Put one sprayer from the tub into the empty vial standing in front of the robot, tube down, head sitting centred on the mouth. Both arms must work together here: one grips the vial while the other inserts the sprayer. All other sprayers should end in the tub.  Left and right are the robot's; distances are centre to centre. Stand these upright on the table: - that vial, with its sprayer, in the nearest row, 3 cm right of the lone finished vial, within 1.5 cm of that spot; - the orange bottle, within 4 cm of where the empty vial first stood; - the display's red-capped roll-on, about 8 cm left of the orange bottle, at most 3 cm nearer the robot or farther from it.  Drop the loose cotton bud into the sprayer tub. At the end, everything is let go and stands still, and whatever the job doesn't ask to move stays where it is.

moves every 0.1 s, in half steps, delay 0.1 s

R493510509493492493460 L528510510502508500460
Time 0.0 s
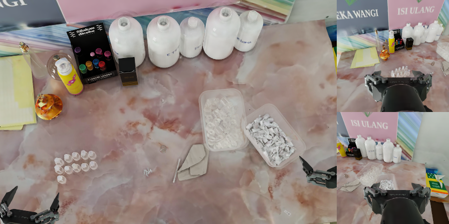C572 R589763310470557576592496540102e602724165 L419764284512560579599500485102e436714138

R485520520486484486460 L553520521502514500460
R483516523490484487460 L551518519502514498460
R483516521490484487460e584484555 L551516521502514498472e455492512
R483524521484482484462e617454573 L558522524502516498484e448494517
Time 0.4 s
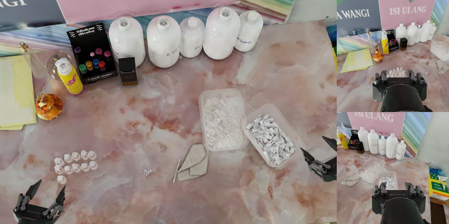C572 R587766314468565569587492548055e614723172 L428767288519558579597500477056e433715140

R484518518488484486474 L553520517502514498493
R484524514488482486489e625400588 L549520518502514500500
R484530514484482484500 L558524522504516499500
R489526512486482484500 L549518520504514497500
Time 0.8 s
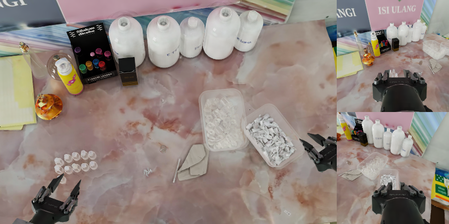C572 R583769318468573560581489558023e637709188 L439771292528557577594500466046e425715143

R487524512486482486500e572406613 L549520520502514498500e457506528
R488528516484482484500e565394638 L558522524502516500500e451510537
R492522515488484484500 L551520517502514498500
R492522515488484484500 L551520517502514498500
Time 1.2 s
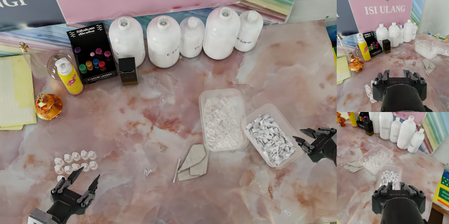C572 R580774322470583547571487569023e652688216 L451775296537555575590499456046e417719151

R486524518484482484500 L558524522502516500500
R493516521488484486500e506422618 L549518520502514500500
R495518521490484483500 L549520520502514498500
R488526518485482482500 L558522522504516497500
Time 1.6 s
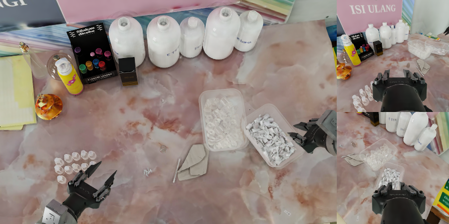C572 R578778325473589537563487577023e654675236 L460778300544554572585500448046e413723157

R491518519488484486500 L549520520502514500500
R493520521488486486500e455420613 L549522518502514500500e478522543
R489524522486484484500e435412628 L558524522502516500500e479526553
R499516524490484483500 L547522518502512500500
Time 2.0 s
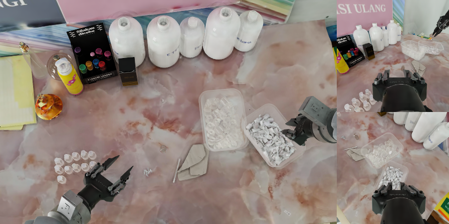C572 R574782328478594525552490585023e647661259 L471782304552551568579500439046e410729165

R495518521488484486500 L545526518502512498500
R491524519486482484500e415448602 L553534521502514498500
R489516524490486485500e415448588 L543530520500510500500
R497520523490484483500 L535540519500506500500
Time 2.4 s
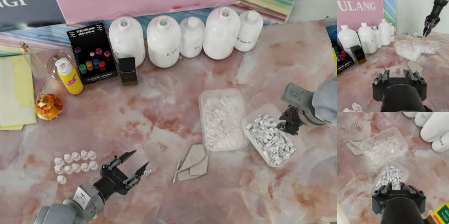C572 R571786332486598514541493591023e633650279 L481787308558550564574501432046e409735174

R493524523486484484500 L531550520500504500500
R489522524488486486500e405476572 L526550515500504498500
R491526521495490491500e415480556 L516540512
R502532514497494492500 L509536509
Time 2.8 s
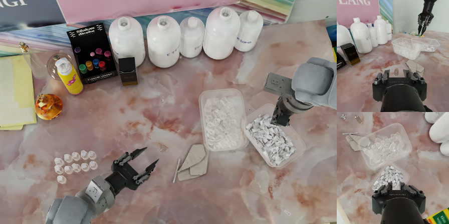C572 R569790336494600505531497595023e617645293 L487795312561549562571501430046e412740180

R505534505495498495500 L509528507
R499528504e453500527 L507522507
R495520507498498498500e449492525 L505518507
R505514507499496496500 L505514505
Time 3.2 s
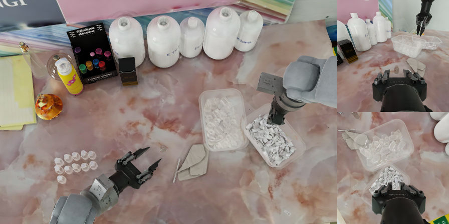C572 R568795337496600502529499596023e607646300 L488800313561549562571501430046e414742182

R505514505 L505512503
R502514502498498498500e470498514 L503510504
R500514502e462496515 L503510504
R503512504 L505510503
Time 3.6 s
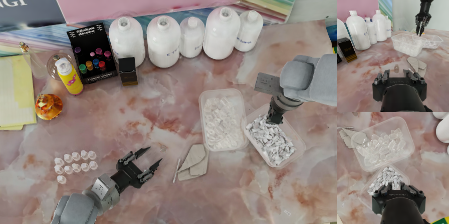C572 R568798338497600501527499596023e602645302 L489803314561549562571501430046e415743183

R504510501 L505508503
R502506500 L502506502
Re484498504
Re486496504
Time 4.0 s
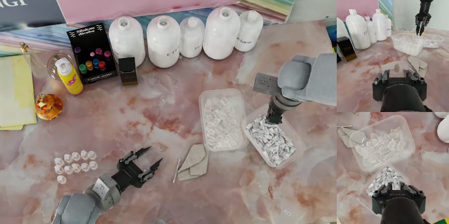C572 R568799338497600501527500596023e599646304 L489804314561550562571501430046e415744184

R505500503
R503500504
hold
hold
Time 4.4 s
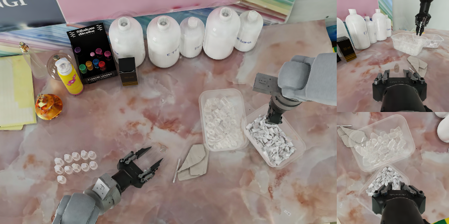C572 R568800338498600501527499596023e598646304 L489804314561549562571501430046e415744184

hold
R502516498 L512508511
R504532497 L523518519
R505538491 L525522521
R501534494 L523526519
R500524498e481516511 L516518516
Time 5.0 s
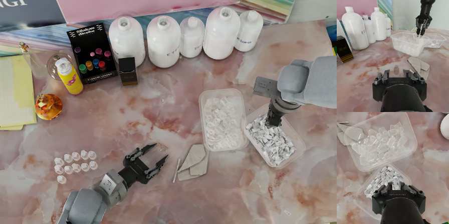C572 R569805338498600501527499596023e597649305 L493807318561549562571501430046e418747187

R498518498e481510511 L512512511
R502510500500498498477 L503506506498500500460
R502506498500500498477 L500504500498500500460
R500502498500500498486 L500502498500500500466
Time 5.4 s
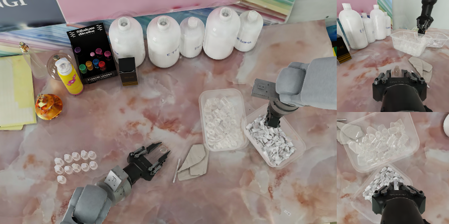C572 R569807338498600502527499596012e595651307 L495809320561550562571501430027e420749190

R499502496498500500490 L500502498500500500481
R499502496498500500490 L500502498500500500481
R500502498500500500490 L500502498500500500481
R500486498
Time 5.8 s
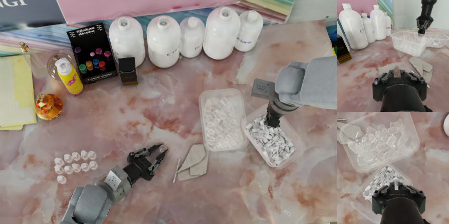C572 R569808338498600501527499596011e594650307 L495809320561549562571501430020e420749190

R500470498
R500452500
R500450500
R500460500
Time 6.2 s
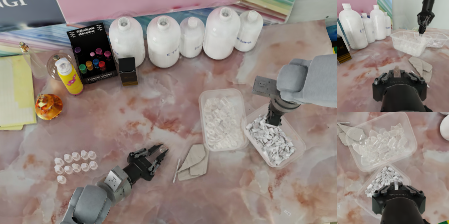C572 R568801338498600501527499596011e595646305 L495809320561549562571501430020e420749190

R502468500
R502472498
R502474500
R500478498
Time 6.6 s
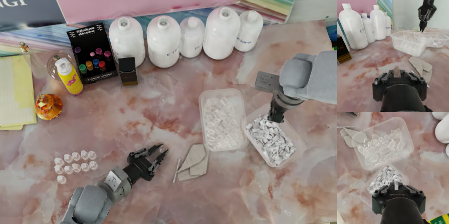C572 R568795338498600502527499596011e596641303 L495809320561549562571501430020e420749190

R502482500e487480496
R502484498e483480496
R502486500
R500486498
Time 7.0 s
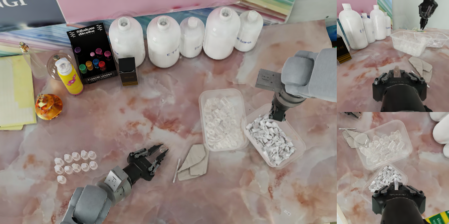C572 R569792338498600502527499596011e595637302 L495809320561549562571501430020e420749190

R500486500
R500488500
R502494500
hold
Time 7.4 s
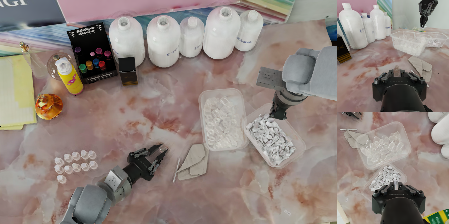C572 R568790338498600502527499596011e595635301 L495809320561549562571501430020e420749190

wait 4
R467470494504500512490 L502470500498500498490
R434440489507500523490 L502442502497500494490
R420440491508500529490 L507428509500502486490
R424458488508500527490 L510440513497504480490
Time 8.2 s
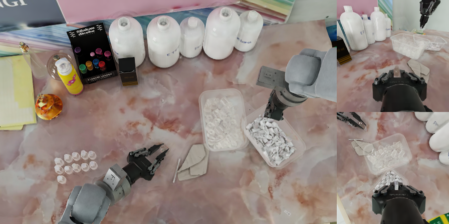C572 R561783337488599504527499596011e599632297 L496803319562549561571497430020e419748190

R438472488507500523490 L508456511495502480490
R434480489507500525490e548514483 L504462518497502480490
R428486490508500529490e553528487 L510466513495502476490
R442494488505500524490 L506474515498500482490
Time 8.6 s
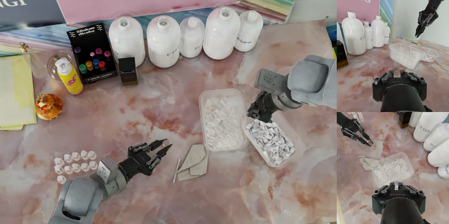C572 R547777335471595510528498596011e607631293 L498795321571541558568483429020e419749191

R442496486505500524490 L506474513497502480490
R430494487508500529490 L512466513494504475490
R448498487505500522490 L504472516496500482490
R448498487505500522490 L506474513495500480490
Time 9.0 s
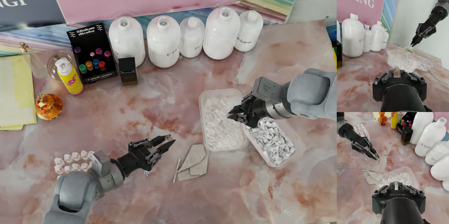C572 R535776333454588515528499596011e614637292 L500791322577532555564471429020e421750194

R430492489510500529490e532548500 L512466513494502475490
R447496485505500522490e528542500 L504474516498502482490
R447496485503500522490 L499486510499500494490
R432490491508500529490 L499492506
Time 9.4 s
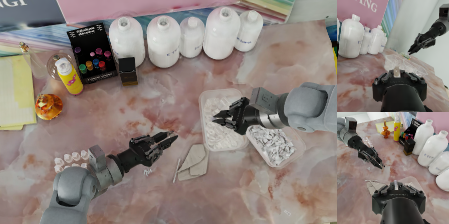C572 R524775331441578519528498596011e618644292 L502787324581524553558460429020e423752196

R450498487505500522490 L501490504
R450500487505502522490 L501490504
R432492491508502527490 L501490504
R449500485505500522490 L500494502
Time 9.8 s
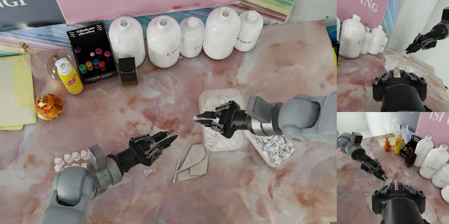C572 R511773329426563524529498596011e619653294 L502786324581524553559460429020e423752197

R450498487505500522490e504552512 L500496502
R445494493507500523490e500556512
R448498491505500522490
R471500496502500512490
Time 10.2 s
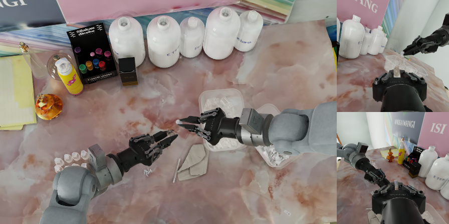C572 R502772327419552526529498596011e619662297 L502786324581524553558460429020e423752197

R475500497501500510490
R472496500504502512490
R473500496503502510490
R477498497503500508490
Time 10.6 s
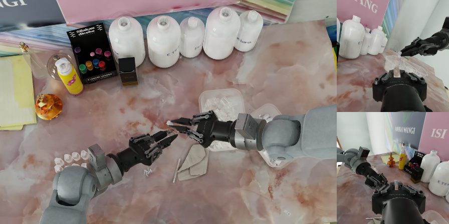C572 R496771326415544527530499595011e617667299 L502786324581524553558460429020e423752197

R482498500503500508490
R484498500503500506490
R486500500501500506490
R486496500501500506490
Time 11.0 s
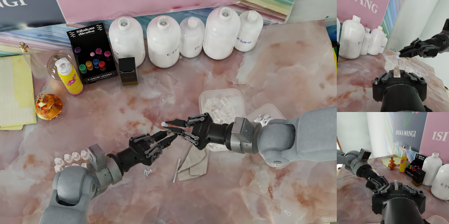C572 R493771326413541527529499596011e616670300 L502786324581524553558460429020e423752197

R488500500501500506490
R488498500
R492500503
R496498503
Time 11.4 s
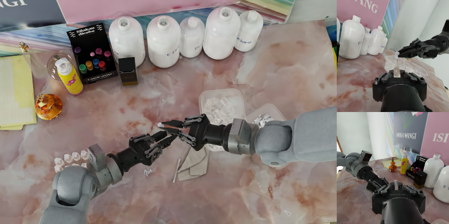C572 R491771325412538527529499596011e615672301 L502786324581524554558460429020e423752197

hold
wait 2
R500504500
R502510500
R504510499
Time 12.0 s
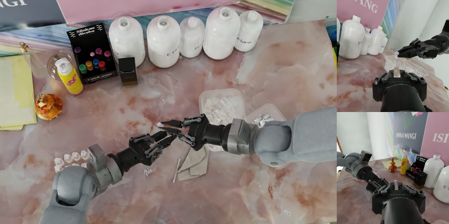C572 R491771325412538527529499596011e615672301 L502786324581524554558460429020e423752197

R506510499
R506512499
R508514499
R508514499
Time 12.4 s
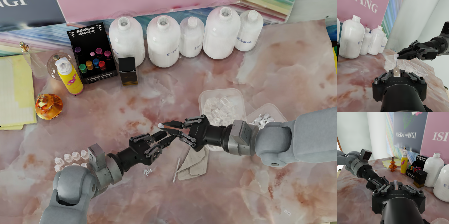C572 R491773325411537527529499596011e614674301 L502786324581524554558460429020e423752197

R508514497
R508514499
R508514499
R508514499
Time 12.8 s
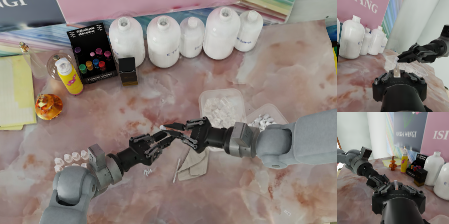C572 R492775325411537527529499596011e614675301 L502786324581524554558460429020e423752197

R510514497
R510514499
R508514501
R508514499
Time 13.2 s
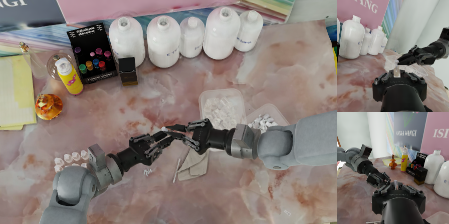C572 R493777324411537527529499596011e615676301 L502786324581524554558460429020e423752197

R508514497
R510516497
R508512497
R500500500
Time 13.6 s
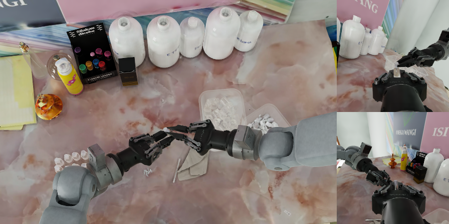C572 R495779324411537528529499596011e615677301 L502786325581524554559460429020e423752197

R500500500
hold
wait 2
R500500500500500500516
R500500500500500500516
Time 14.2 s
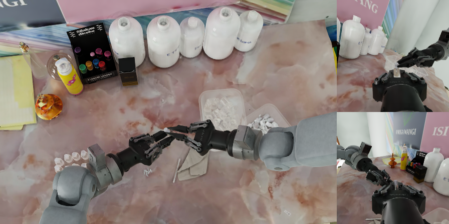C572 R495779324412538528530499596011e615677301 L502786325581524554559460429020e423752197

R500500500500500500513
hold
hold
hold
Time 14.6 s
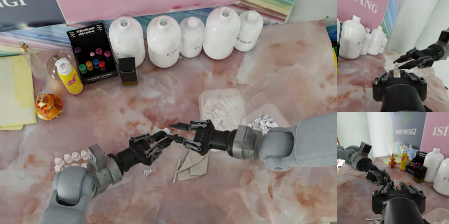C572 R495779324412538528530499596025e615677300 L502786324581524554558460429020e423752196

hold
R525492493502498498500
R550482483502494498500
R541492486505486491487 L472502488501490506490
R513502494508480487487 L444506475500480512490
R500504500508480487491e496484503 L439508470498480512490
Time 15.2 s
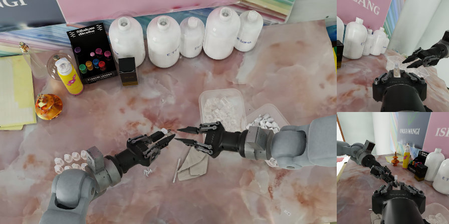C572 R501778321411541522522496597018e619673298 L498786323578526558563462432020e423751193

R502508500508480487500e496486503 L442502472498480512490
R502506500508478487500 L435504470498476514490
R500504502509480489500 L443506469498480514490
R500506502508480487500 L444504471498480514490
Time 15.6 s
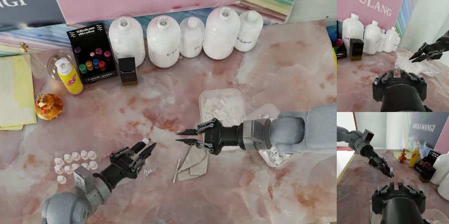C572 R501780320413548510506489599013e617669299 L486788318564534569576467444020e423745178

R504512497508478485500 L437502470498476514490
R500506502509480489500 L446504471498480512490
R502508502508480487500 L448502471500480512490
R504510497508476485500 L436502472500476514490
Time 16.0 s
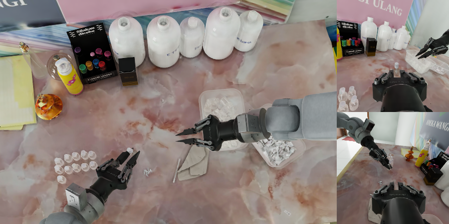C572 R501782318417556500489485598013e612665302 L474789313550540577587475457020e425740166

R500506500508480487500 L446506471498478512490
R502508502508480487500 L444502473498480512490
R503510495508476487500e475486509 L437504470498476514490
R500506502509480489500e479488509 L444504473498478514490e537478459
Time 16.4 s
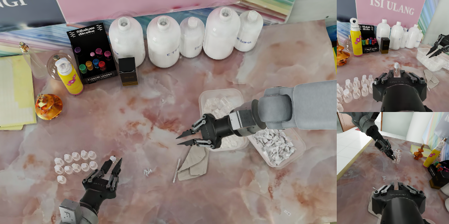C572 R502784317424564490472482594013e606661305 L461790307532545583595483473020e430734156

R498504502509482489500 L448504473498480512490
R498504500510478486500 L436504472498478514490
R498504500508480487500 L442506472498478512490
R500506502508480487500 L444512473499480510490
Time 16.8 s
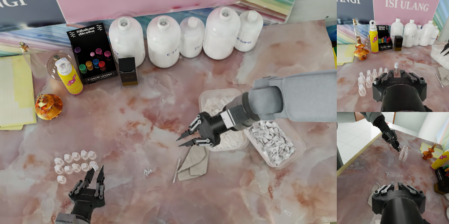C572 R502785316432571483457480588013e600658307 L449791302514549586599492488020e437730149

R502508500508478487500 L440520472499478510490e507478481
R500506500508478487500 L435528469497478510490e500480484
R500506500508480487500 L450542473497482506490
R500506500509480489500e471492506 L453554478496484503490
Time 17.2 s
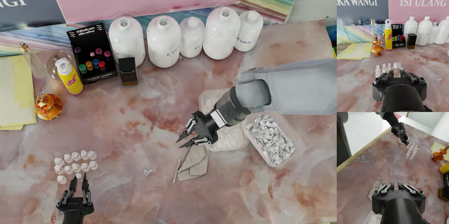C572 R502787315442578477442480579013e593655309 L437794297497549587600499504020e440726145

R502508500509480489500e473494506 L451562480496484503490e497508506
R498502502505488493500 L466540488498488502490e481502507
R496504499507482489500 L493520493
R500508498510472483500 L504506497
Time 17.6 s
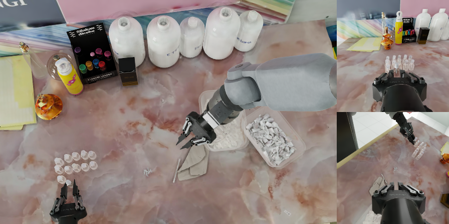C572 R503789314452583474431482570013e587653310 L429803294488550586599501513020e440727146

R497508496512468482500e457498508
R498510500512468482500e467506507 Le474494504
R495510495510470483500 Le470492504
R493512493512468482500 L502504498
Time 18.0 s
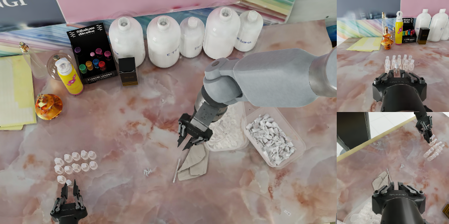C572 R504791313470591471415488551013e578653311 L429803295488549586599501514020e438727146

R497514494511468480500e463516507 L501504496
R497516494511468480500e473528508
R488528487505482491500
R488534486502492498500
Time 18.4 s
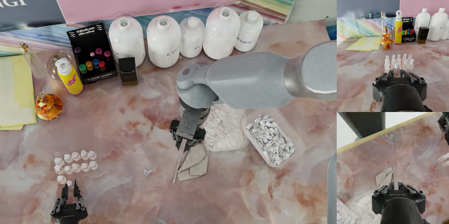C572 R504795312489596474405497530013e571656313 L429803294488550586599501513020e437726146

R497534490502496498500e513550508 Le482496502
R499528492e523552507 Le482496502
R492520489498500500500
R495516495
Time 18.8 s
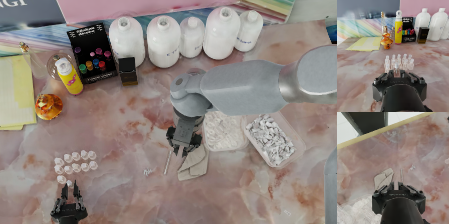C572 R504801310491596475404498527013e571664314 L429803294488550586599501513020e435726146

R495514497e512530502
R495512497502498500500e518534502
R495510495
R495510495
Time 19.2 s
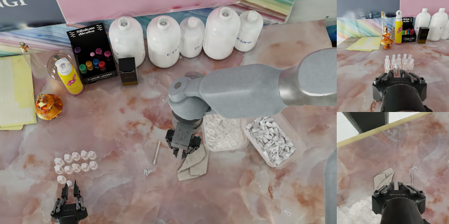C572 R504804309492597475403499526013e573668314 L429803294488550586599501513020e435726146

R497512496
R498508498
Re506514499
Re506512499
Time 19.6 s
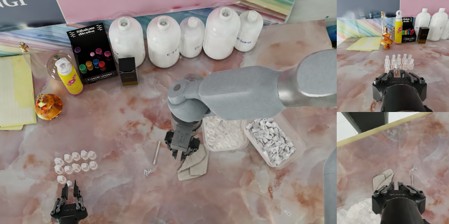C572 R503805309492597475403499526013e573670314 L429803294488550586599501513020e434726146

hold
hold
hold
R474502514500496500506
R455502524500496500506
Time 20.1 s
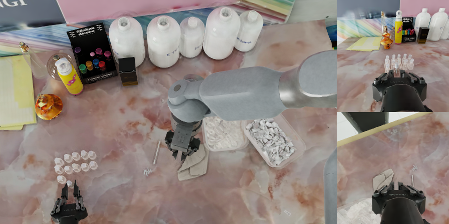C572 R503806309492597475403499525013e572671314 L429803294488550586599501513020e434726146

R447502525500496500500
R472504516
R478504513e494526499
R479502511e496528499
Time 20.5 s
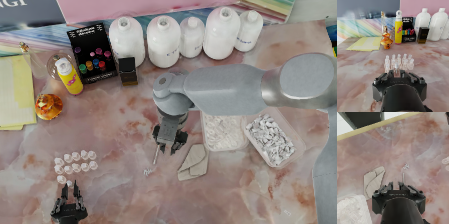C572 R496806313493597475403499523018e566674315 L429803294488550586599501513020e434726146

R473502510500498502500
R479502509
R483502506
R487502506
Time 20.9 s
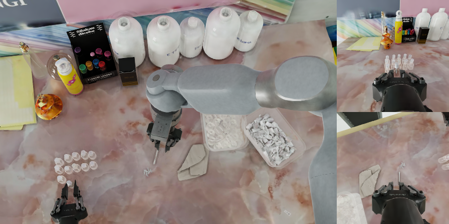C572 R491806315493597475403499522018e564678314 L429803294488550586599501513020e434726146

R487502506
R489500506
R488500504498498500500e496518499
R490500503e500518498
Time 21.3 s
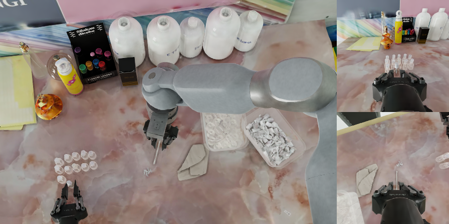C572 R489807317494597475402499522018e562679314 L429803294488550586599501513020e434726146

R492502501
hold
hold
hold
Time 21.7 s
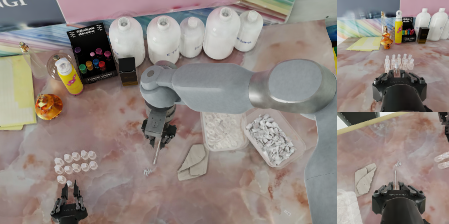C572 R488807317493597475402499522018e562681314 L429803294488550586599501513020e434726146

hold
R499502496 L501502504
R499504496 L499506508
R499506496 L500506512
R500508498 L500508512
R500506498 L501506508
R500506500 L501506506
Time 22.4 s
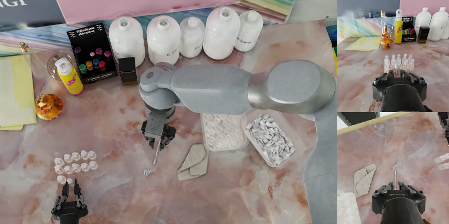C572 R488808317493596474402499521018e561682314 L429804296488550586599501513020e434727148

R502508500 L501506508
R502508498 L500508512
R502508498 L500508512
R502506500 L499506508
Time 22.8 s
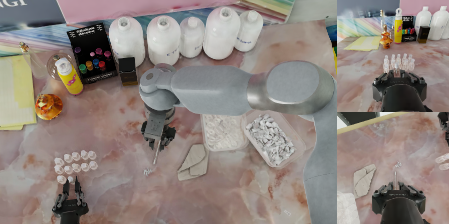C572 R488809316493596474402499521018e561682314 L429806298488550586599501513020e434729149

R502508500 L501508504
R502508500 L501510504
R502508498 L501510506
R502508500 L501510508
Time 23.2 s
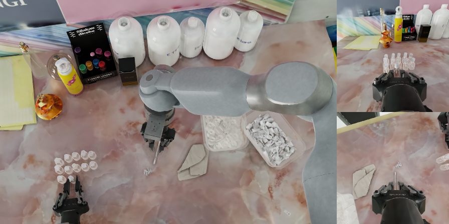C572 R488810316493596474402499521018e561683314 L429808298488550586599501513020e434730150

R502508500 L501506506
R502508502
R502510502
R502512502
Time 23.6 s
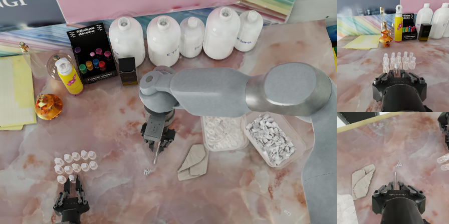C572 R487811316493596474402499521018e561684314 L429809299488550586599501513020e434731151

R504514499 Le490498501
R502512500 Le490498501
R502512500
R500500500
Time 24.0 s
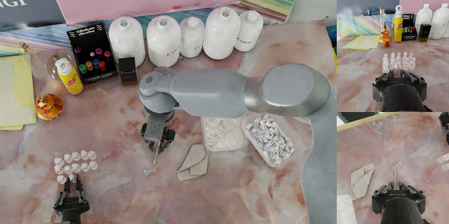C572 R487812316493596474402499521019e560685314 L429809299488550586599501513020e433731151

hold
R500500500
hold
R502500500500500500481 L500504500
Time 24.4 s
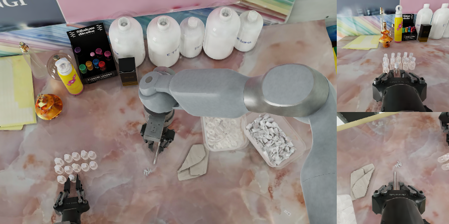C572 R487812316493596474402499521019e560685314 L429809299488550586599501513020e433731151

R502502500500500500481 L500506500
R502502500500500500489 L500506500
hold
L502504498
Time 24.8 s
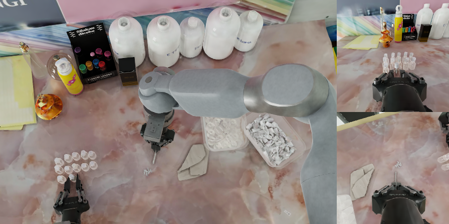C572 R487812316493596474402499521002e560684314 L429809299488549586599501513020e433731152

L502504498
L502504498
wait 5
R500470500 L500502498500500500514
R500440500 L500502498500500500507
R495424505
R495422505 L501484494
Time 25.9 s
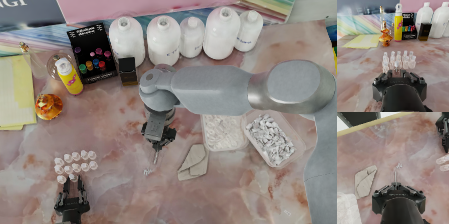C572 R488806315494596474402500521002e562680314 L429810299488550586599501513027e433731151

R496422503 L502472486
R497422505 L500468482
R525422507502496502499e550460499 L498442486
R554424509504494501498e576458496 L498418488
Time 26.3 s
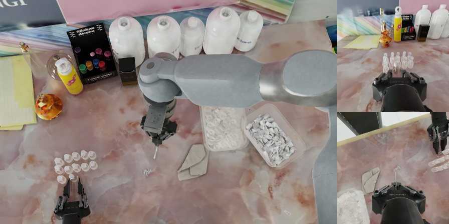C572 R490791316494596474402500520002e567671314 L430806295488551585599501513027e433728148

R566452509506494501498 L493408509
R566478507506492501498 L489414524
R565492503504492499498 L488420528504502501500
R568496507504494499498 L480446543506506501540
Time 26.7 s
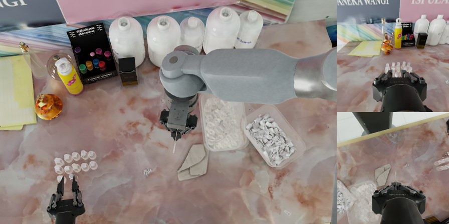C572 R503784318495597478401499516002e581665313 L429791296489551585599500513027e431723146

R568496507504494501498e563492485 L470470563506506501540
R570498507504494499498e562494483 L461484570506506501530
R567498505504494499498 L463490568504506501511
R566496507504494501498 L461496566504504501500e477540552
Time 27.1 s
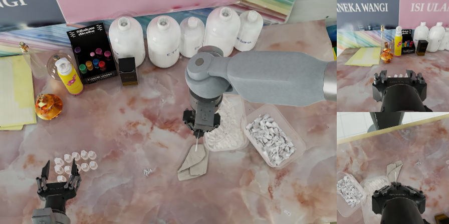C572 R518784319497598481401499511002e592663310 L425786307493548587600500508066e425728152

R568498509504494501498 L463496568506506501500e479538553
R568498509506494499498 L461498566504506501500
R568498507506494499498 L457498567504504501500
R566496507504494501498 L459494568504504501500
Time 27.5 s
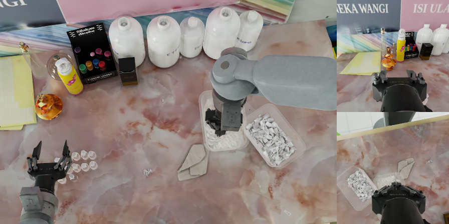C572 R534785321498599485400499506002e605661305 L417786322497545589600500503067e419735165

R568498509504494501498 L463498568504506501500
R568498509504494499498 L465498567504506501500
R568498507504494499498 L463500566504506501500
R568496509506494499498 L477498539
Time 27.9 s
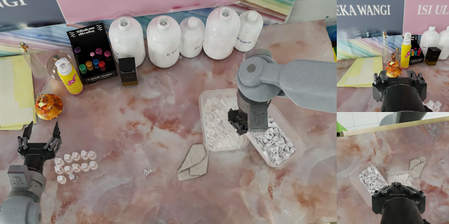C572 R546785322499599487400499501002e614660300 L411786334500543590600501499067e414739175

R568496511506496499498 L488498514
R560498508504496501498
R537498507 L500496502
R531496506502498500498 L500496502
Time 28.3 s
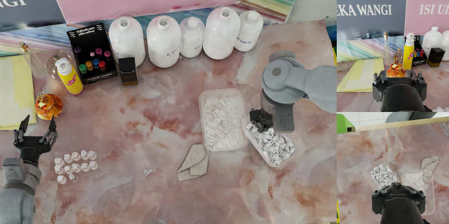C572 R559786324499599490400499498002e623660293 L409786337501543590600501499067e412739178

R529496508504496499498 L500494502
R529496506 L500496502
R523496505502498502498
R517496508
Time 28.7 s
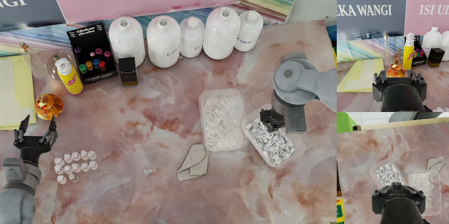C572 R566786324500600491400500496002e627660290 L409786337501543590600501499067e412739178

R515498506e503488494
R511496505502498500498e499486496
R513496506
R509496505
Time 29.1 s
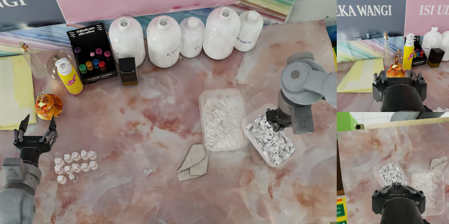C572 R569786325500600492400500495002e628658288 L409786337501542591600501499067e412739179

R509496507
R507496507502498502498
R505496507
R501496504e496488501
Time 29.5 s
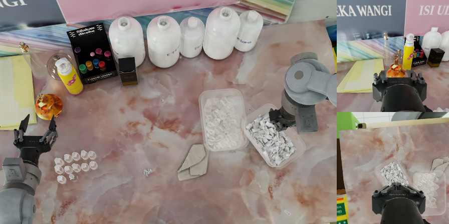C572 R571786325500600492400499494002e629658287 L409786337501542591600501499067e412739179

R497496505e493488505
R497494506
R497496505
R497496505
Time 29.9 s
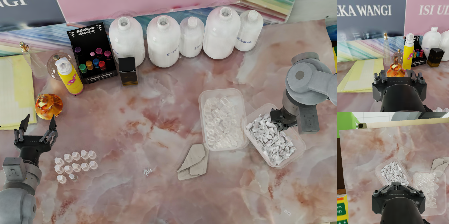C572 R571786325500600492400499494002e629657287 L409786337501542591600501499067e412739179

R497496505
R497496505
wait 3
R500520500 L500514526
R500540500 L501530552
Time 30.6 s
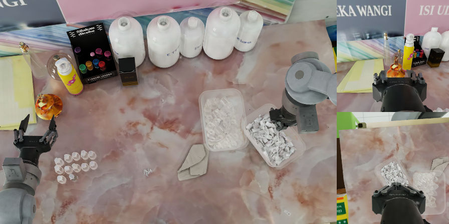C572 R571786326499600493400499493002e629657288 L409786338501542591600501498067e412740180

R501534496 L501528540
R503536495 L500530528
R502546500 L501528534
R503558494e477518525 L502524532
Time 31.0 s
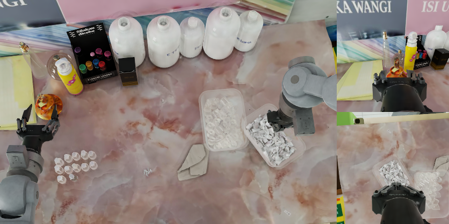C572 R571793326499600493400499493002e627660290 L409789347501542591600501498067e412743188

R503556495e475516526 L501520520
R507536495500500498520 L501514508498498498463
R505514495500500498520 L502508502498498498463
R502504498498500498516 L504508497500500500473
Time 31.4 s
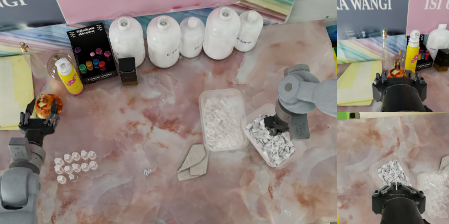C572 R571801326499600494400499494017e624663293 L409792351501542591600501499048e413745192

R501502496498500498505 L502506498500500500483
R504504497 L502506498498500500483
R504504497 L502506498498500498483
R501502496 L502506498
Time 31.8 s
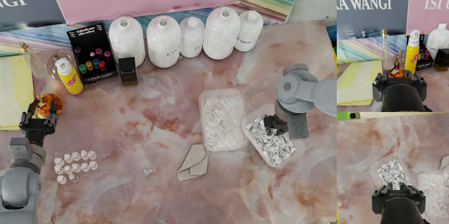C572 R571801326500600493400500494021e623663294 L409792351501542591600501499048e413745192

R502472498 L499490496
R502446498 L499476496
R499436506 L498468498
R497460505 L496470503
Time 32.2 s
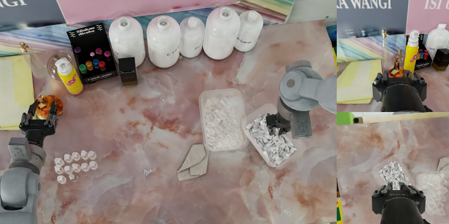C572 R571795325500600492400500494021e625660292 L410790350501543590600500499048e413745192

R498444502 L494462501
R498416498 L496452499
R497436506 L495458505
R497476505e499478492 L497478505
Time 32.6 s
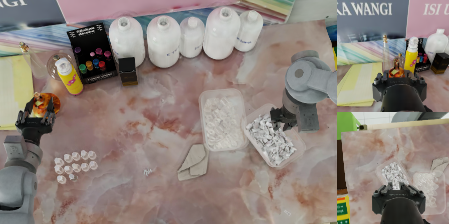C572 R571783325500600492400500494021e627654288 L409784350501543590600500499048e411744191

Re496490501 L498492502
L498492502
L498492502
L496492503
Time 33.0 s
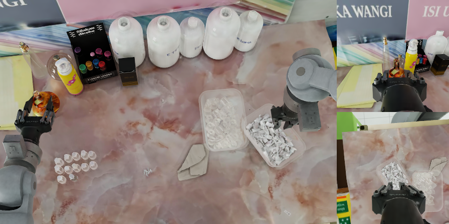C572 R571781325500600492400500494021e627652287 L409783350501543590600500499048e411744191

L496494503
L498496502
hold
hold
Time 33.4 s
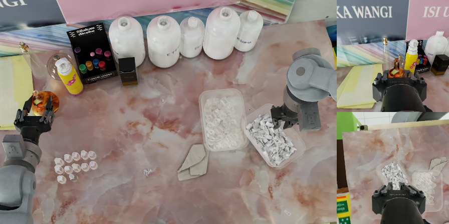C572 R571781325500600493400500494021e627652287 L409783350501543590600500499048e411744190

L527488492
L554480482
L573480476
L577484475500506500490
L577488475500508500490e497490478
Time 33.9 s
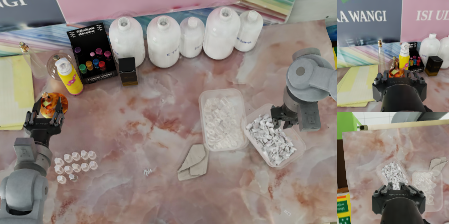C572 R571781325500600493400500494021e627652287 L418779347501542591600501499048e414744187

L573492474500510500490e493488481
L575496474500514500490
L575500474500516500490
L575502474500516500490
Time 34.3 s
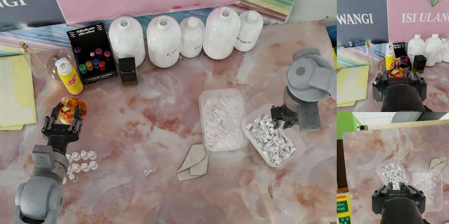C572 R571781325500600493400500494021e627652287 L432777342507542590600501492048e413743184

L573504474500516500490
L575506474498518498490e477482495
L575506474498518498490e475482497
L571504474500518500490
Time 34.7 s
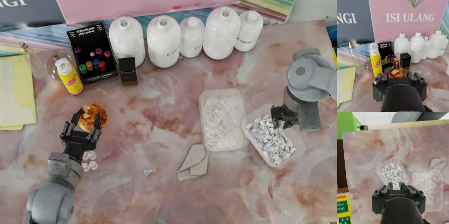C572 R571781325500600493400500494021e627652287 L448777337519542589598500479048e411740182

L577508471500520500490
L573508472500520500490
L573506474498518500490
L573506472498518500490
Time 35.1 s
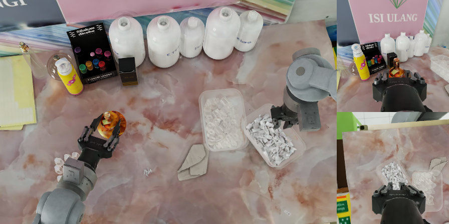C572 R571781325500600493400500494021e627652287 L460778333529542586595501468048e409738182

L575504474500518500490
L573504474500518500490
L575504474500518498490
L573504474500518498490
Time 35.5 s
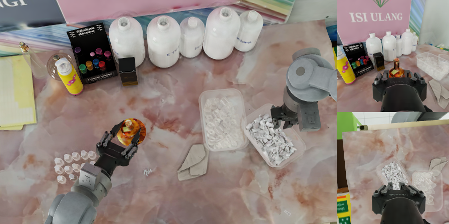C572 R571781325500600493400500494021e627652287 L475779327539542582590501456048e408738183

L571510474500518500490
L569516476500516500490
L563518477498514500490
L538514485498508498490
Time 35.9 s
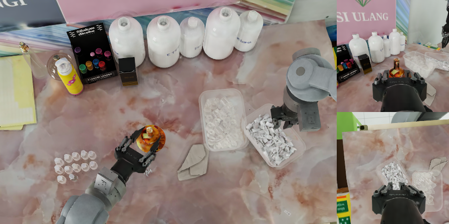C572 R571781325500600493400500494021e627652287 L490781322549542576584501445048e408739185

L521522491
L517534494500502500490
L519538491
L513530494
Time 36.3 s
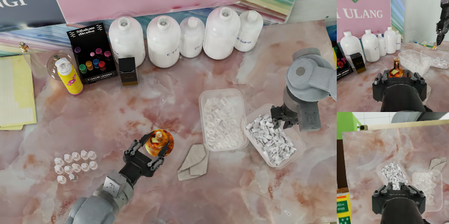C572 R571781325500600493400500494021e627652287 L493785321551542575583501444048e409741186

L511524494
L509518495
L506516497
L504516497
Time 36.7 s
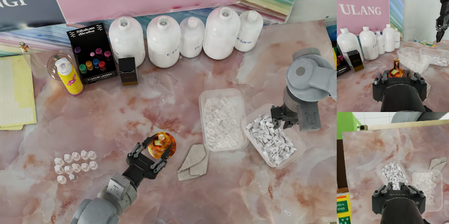C572 R571781325500600493400500494021e627652287 L495788320551542575583501444048e411742186

L504516497
L506516497
L506516497
L506514497
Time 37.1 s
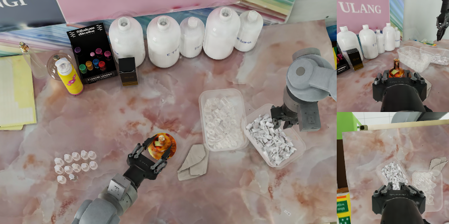C572 R571781325500600493400500494021e627652287 L495791321551542575583501444048e411742186

L506508497
L506504497
L504504497
L504504497
L504504497
L503504495
L501504496
L502504498
L502504498
hold
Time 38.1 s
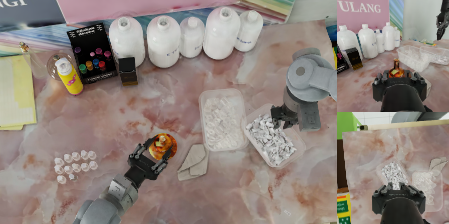C572 R571781325500600493400500494021e627652287 L495792321551542575583501444048e412742186

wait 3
L500502498498502500518
L500502498498502500518
L496500501500500500515
L499494504502500500505
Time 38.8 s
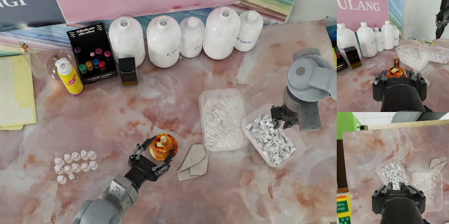C572 R571781325500600493400500494021e627652287 L496793320552543574582500443063e411742186

L499496504
L498496502
hold
L483472478
L467444454
L454422462494488501500
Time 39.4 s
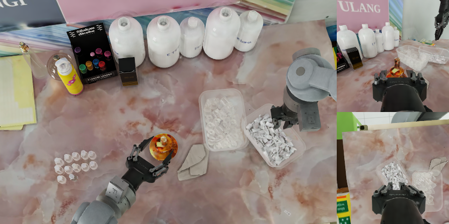C572 R571781325500600493400500494021e627652287 L493789317551543574582500443065e410740184

L453408480490478499500
L456404504488474498500
L456420518484470498500
L462444544486468498460
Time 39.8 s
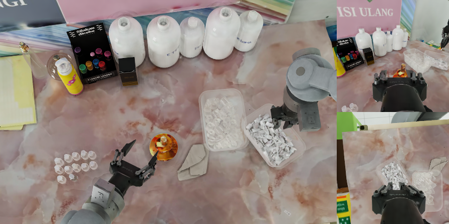C572 R571781325500600493400500494021e627652287 L481774315536553577592494461065e407736180

L468468559486468498460e466520604
L469490565484468500469e427498645
L467506565480470505488e450500648
L486504542490482501500
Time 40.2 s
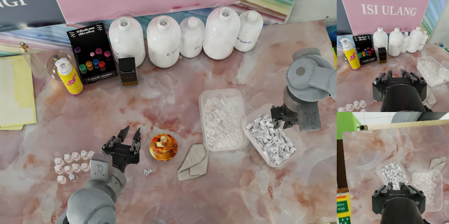C572 R571781325500600493400500494021e627652287 L474770325521561577598490482026e405740195

L484504543490482501500
L477512552482472498500e521522598
L484498545492482501500e501502581
L482504545490482501500
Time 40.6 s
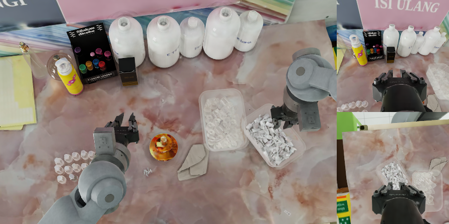C572 R571781325500600493400500494021e627652287 L470771335508567573599489499024e407743214

L477514552482474500500
L471504571482466498500e559520605
L467506569482466500500e545502609
L467508569482466500500
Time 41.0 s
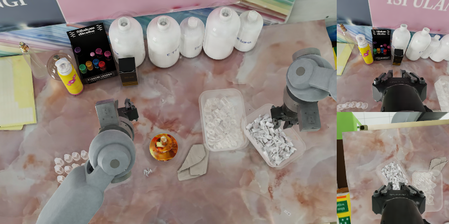C572 R571781325500600493400500494021e627652287 L465772345495576565598490520024e413745232

L471512567480468499500
L479510541488480500500e414384613
L448502548489478510500e439380597
L479516549482474500500
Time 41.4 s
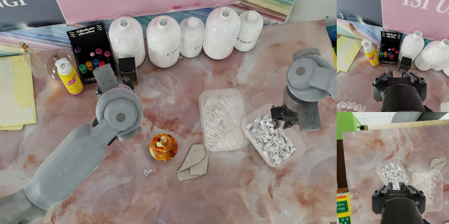C572 R571781325500600493400500494021e627652287 L460774356484583554592492539024e409731254

L470498548490480503500
L468510543490482503500e510444557
L474524546484478502500e527446563
L471510552488478504500
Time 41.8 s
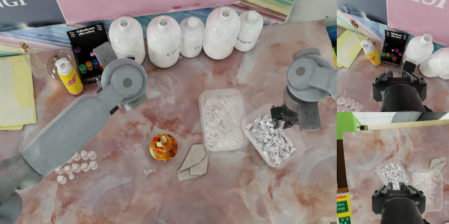C572 R571781325500600493400500494021e627652287 L456776365477588543585497553024e408717269

L474524534494488501500
L480536519
L486536512498498502500e499482510
L493528509e500474514
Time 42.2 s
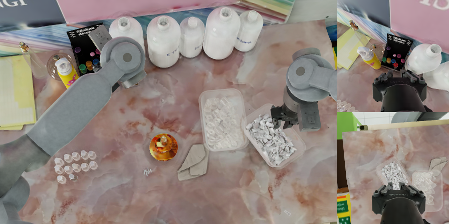C572 R571781325500600493400500494021e627652287 L452780372474589537581499559024e412713275

L491518511
L491516509498498500500
L495514507
L499512506e499480510
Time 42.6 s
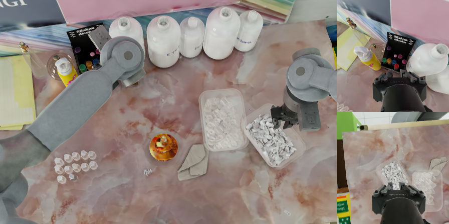C572 R571781325500600493400500494021e627652287 L450784374472589536580500560024e412710277

L499512504e495474511
L493508505
L493510505
L497508505
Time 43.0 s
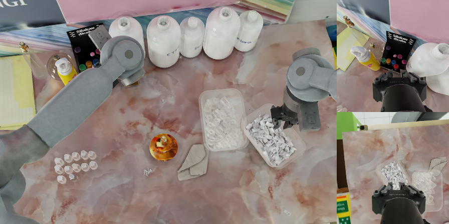C572 R571781325500600493400500494021e627652287 L450786375473589536580500560024e412707278

L500504502e499486506
L504502499e499486506
hold
hold
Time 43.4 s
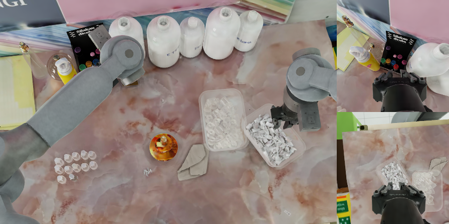C572 R571781325500600493400500494021e627652287 L450787375473589536580500560024e412705279

hold
L495516507
L489528512
L487536510
L491534509
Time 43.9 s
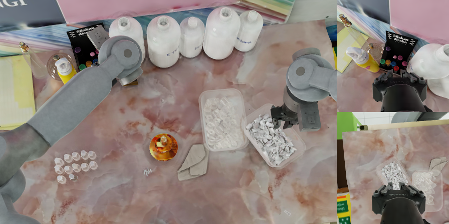C572 R571781325500600493400500494021e627652287 L448790377473589537580500560024e413706279

L495526509
L495520505e505492507
L498510502500500500476e503488508
L498502502500498500476
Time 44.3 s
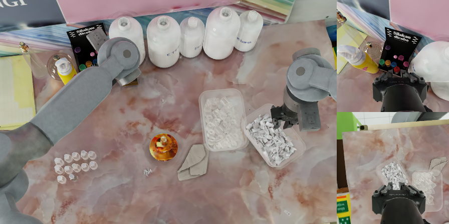C572 R571781325500600493400500494021e627652287 L447795378473589536580500560021e414706280

L500500502500500500483
L502500502500500500483
L502498502500500500483
L504480501
L504460501
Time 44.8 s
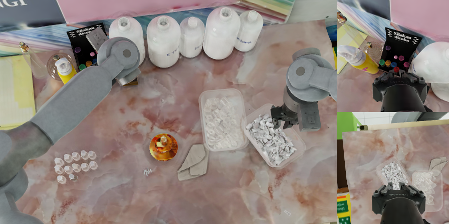C572 R571781325500600493400500494021e627652287 L447794378472589536579500561018e414705280

L504440501
L502432502
L503424504
L505418503
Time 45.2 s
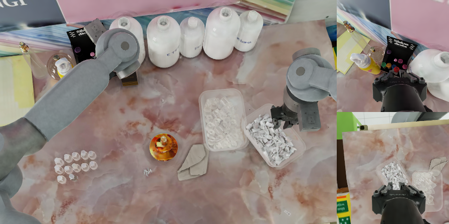C572 R571781325500600493400500494021e627652287 L447783378472589535579501561018e412701281

L503446504
L502480502e494482503
L499502496e496490501
hold
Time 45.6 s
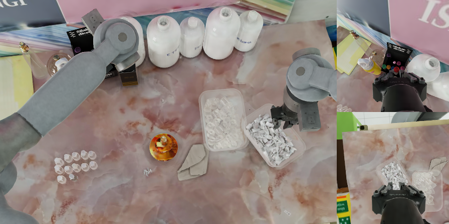C572 R571781325500600493400500494021e627652287 L448775378473589536580500560018e411697281

hold
hold
L504500471500508500490
L508500440500518500490
L514502423500524500490
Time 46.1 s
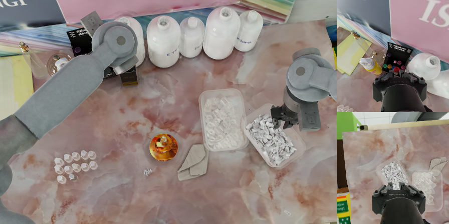C572 R571781325500600493400500494021e627652287 L447774375474589537581500558018e408696279

L517502449500516500490
L524502452500518500490e471478480
L524504440500524500490e462474473
L521506431498526500490
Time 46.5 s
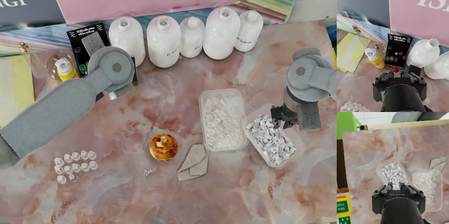C572 R571781325500600493400500494021e627652287 L450775362480589541589500545018e398694272

L531506431498530500490
L539508432500534500490
L531510445500526500490
L531510445498526500490
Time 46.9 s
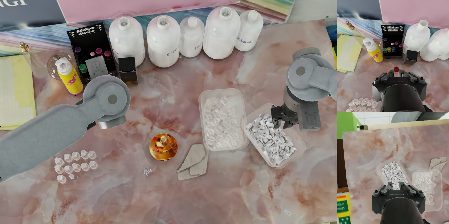C572 R571781325500600493400500494021e627652287 L455776351487589544596500528018e392692265

L534510441500532500490
L527510448498524500490
L529512444498524498490
L534508441500530498490
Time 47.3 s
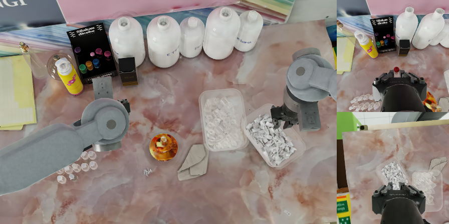C572 R571781325500600493400500494021e627652287 L461777341495589546600500510018e388692260

L525512446498524500490
L531510447498526500490
L532510439500530500490
L527510444498524500490
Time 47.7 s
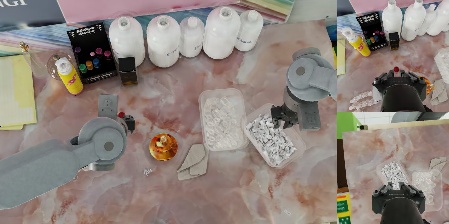C572 R571781325500600493400500494021e627652287 L467779330506589546599500488018e385691255

L527518446498522500490
L529526446500526500490
L524534440496522501490
L515536462496512501490
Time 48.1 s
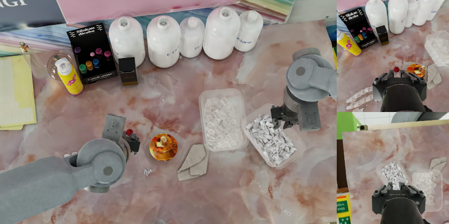C572 R571781325500600493400500494021e627652287 L472782321512589545596500474018e383692251

L507538479
L502540486
L502534488e503498508
L503526492e503494508
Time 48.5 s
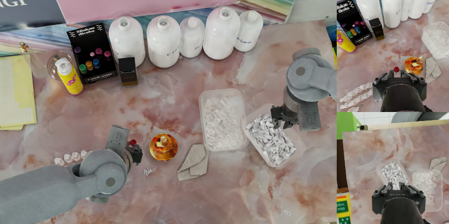C572 R571781325500600493400500494021e627652287 L473789317513589543595500470018e383694251

L501516496500502500490
L500514498
L497516496
L497516496
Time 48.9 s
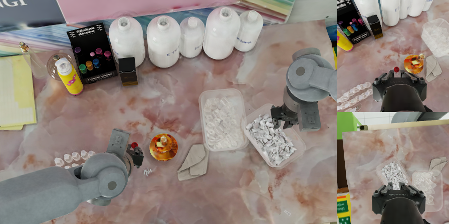C572 R571781325500600493400500494021e627652287 L474792316514589543595500469018e383693252

L500514498
L501516496
L502516498
L502510498e503494510
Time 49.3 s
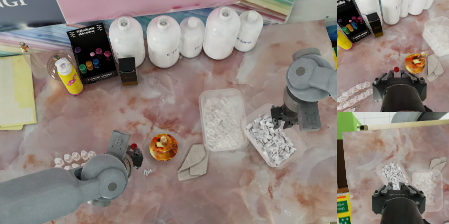C572 R571781325500600493400500494021e627652287 L474795316514589543595500470018e384694252

L502504498e501492508
hold
hold
hold
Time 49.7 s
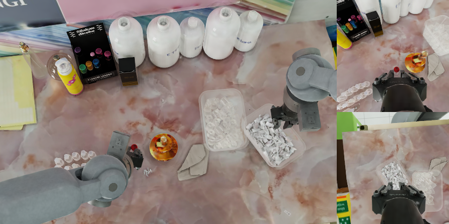C572 R571781325500600493400500494021e627652287 L474795315514589543595500470018e384694253

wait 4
L500500500500500500519
L500500500500500500519
L500500500500500500516
L500500500500500500505
hold
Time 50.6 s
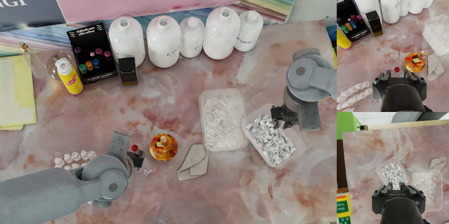C572 R571781325500600493400500494021e627652287 L474795315514589543595500470035e384693252

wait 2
L497472490
L493444479
L493418479
L497410480
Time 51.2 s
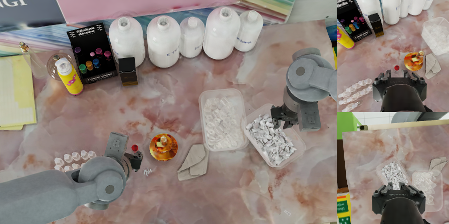C572 R571781325500600493400500494021e627652287 L472789312513590542595500470035e382690250

L498402488
L496400488
L500436498
L500478502
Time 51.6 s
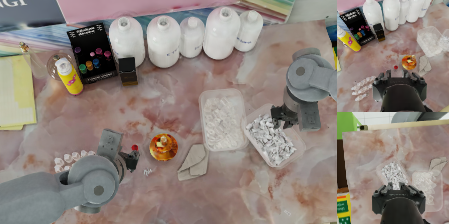C572 R571781325500600493400500494021e627652287 L472771309514589543595500470035e379684245

hold
hold
hold
hold
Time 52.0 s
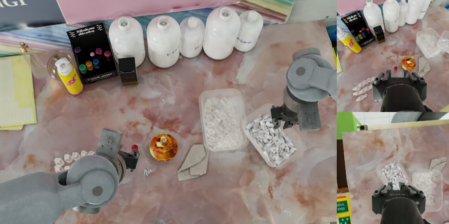C572 R571781325500600493400500494021e627652287 L472770310514589543595500470035e378683245

hold
hold
hold
hold
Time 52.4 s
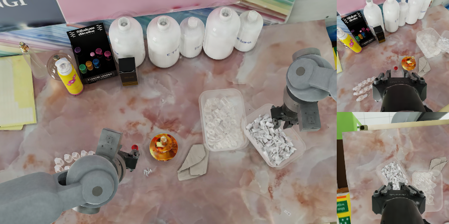C572 R571781325500600493400500494021e627652287 L472770310514589543595500470035e378683245

hold
hold
hold
hold
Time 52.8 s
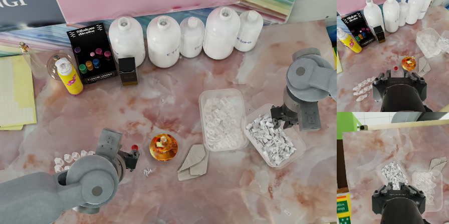C572 R571781325500600493400500494021e627652287 L472770310514589543595500470035e378683245

done
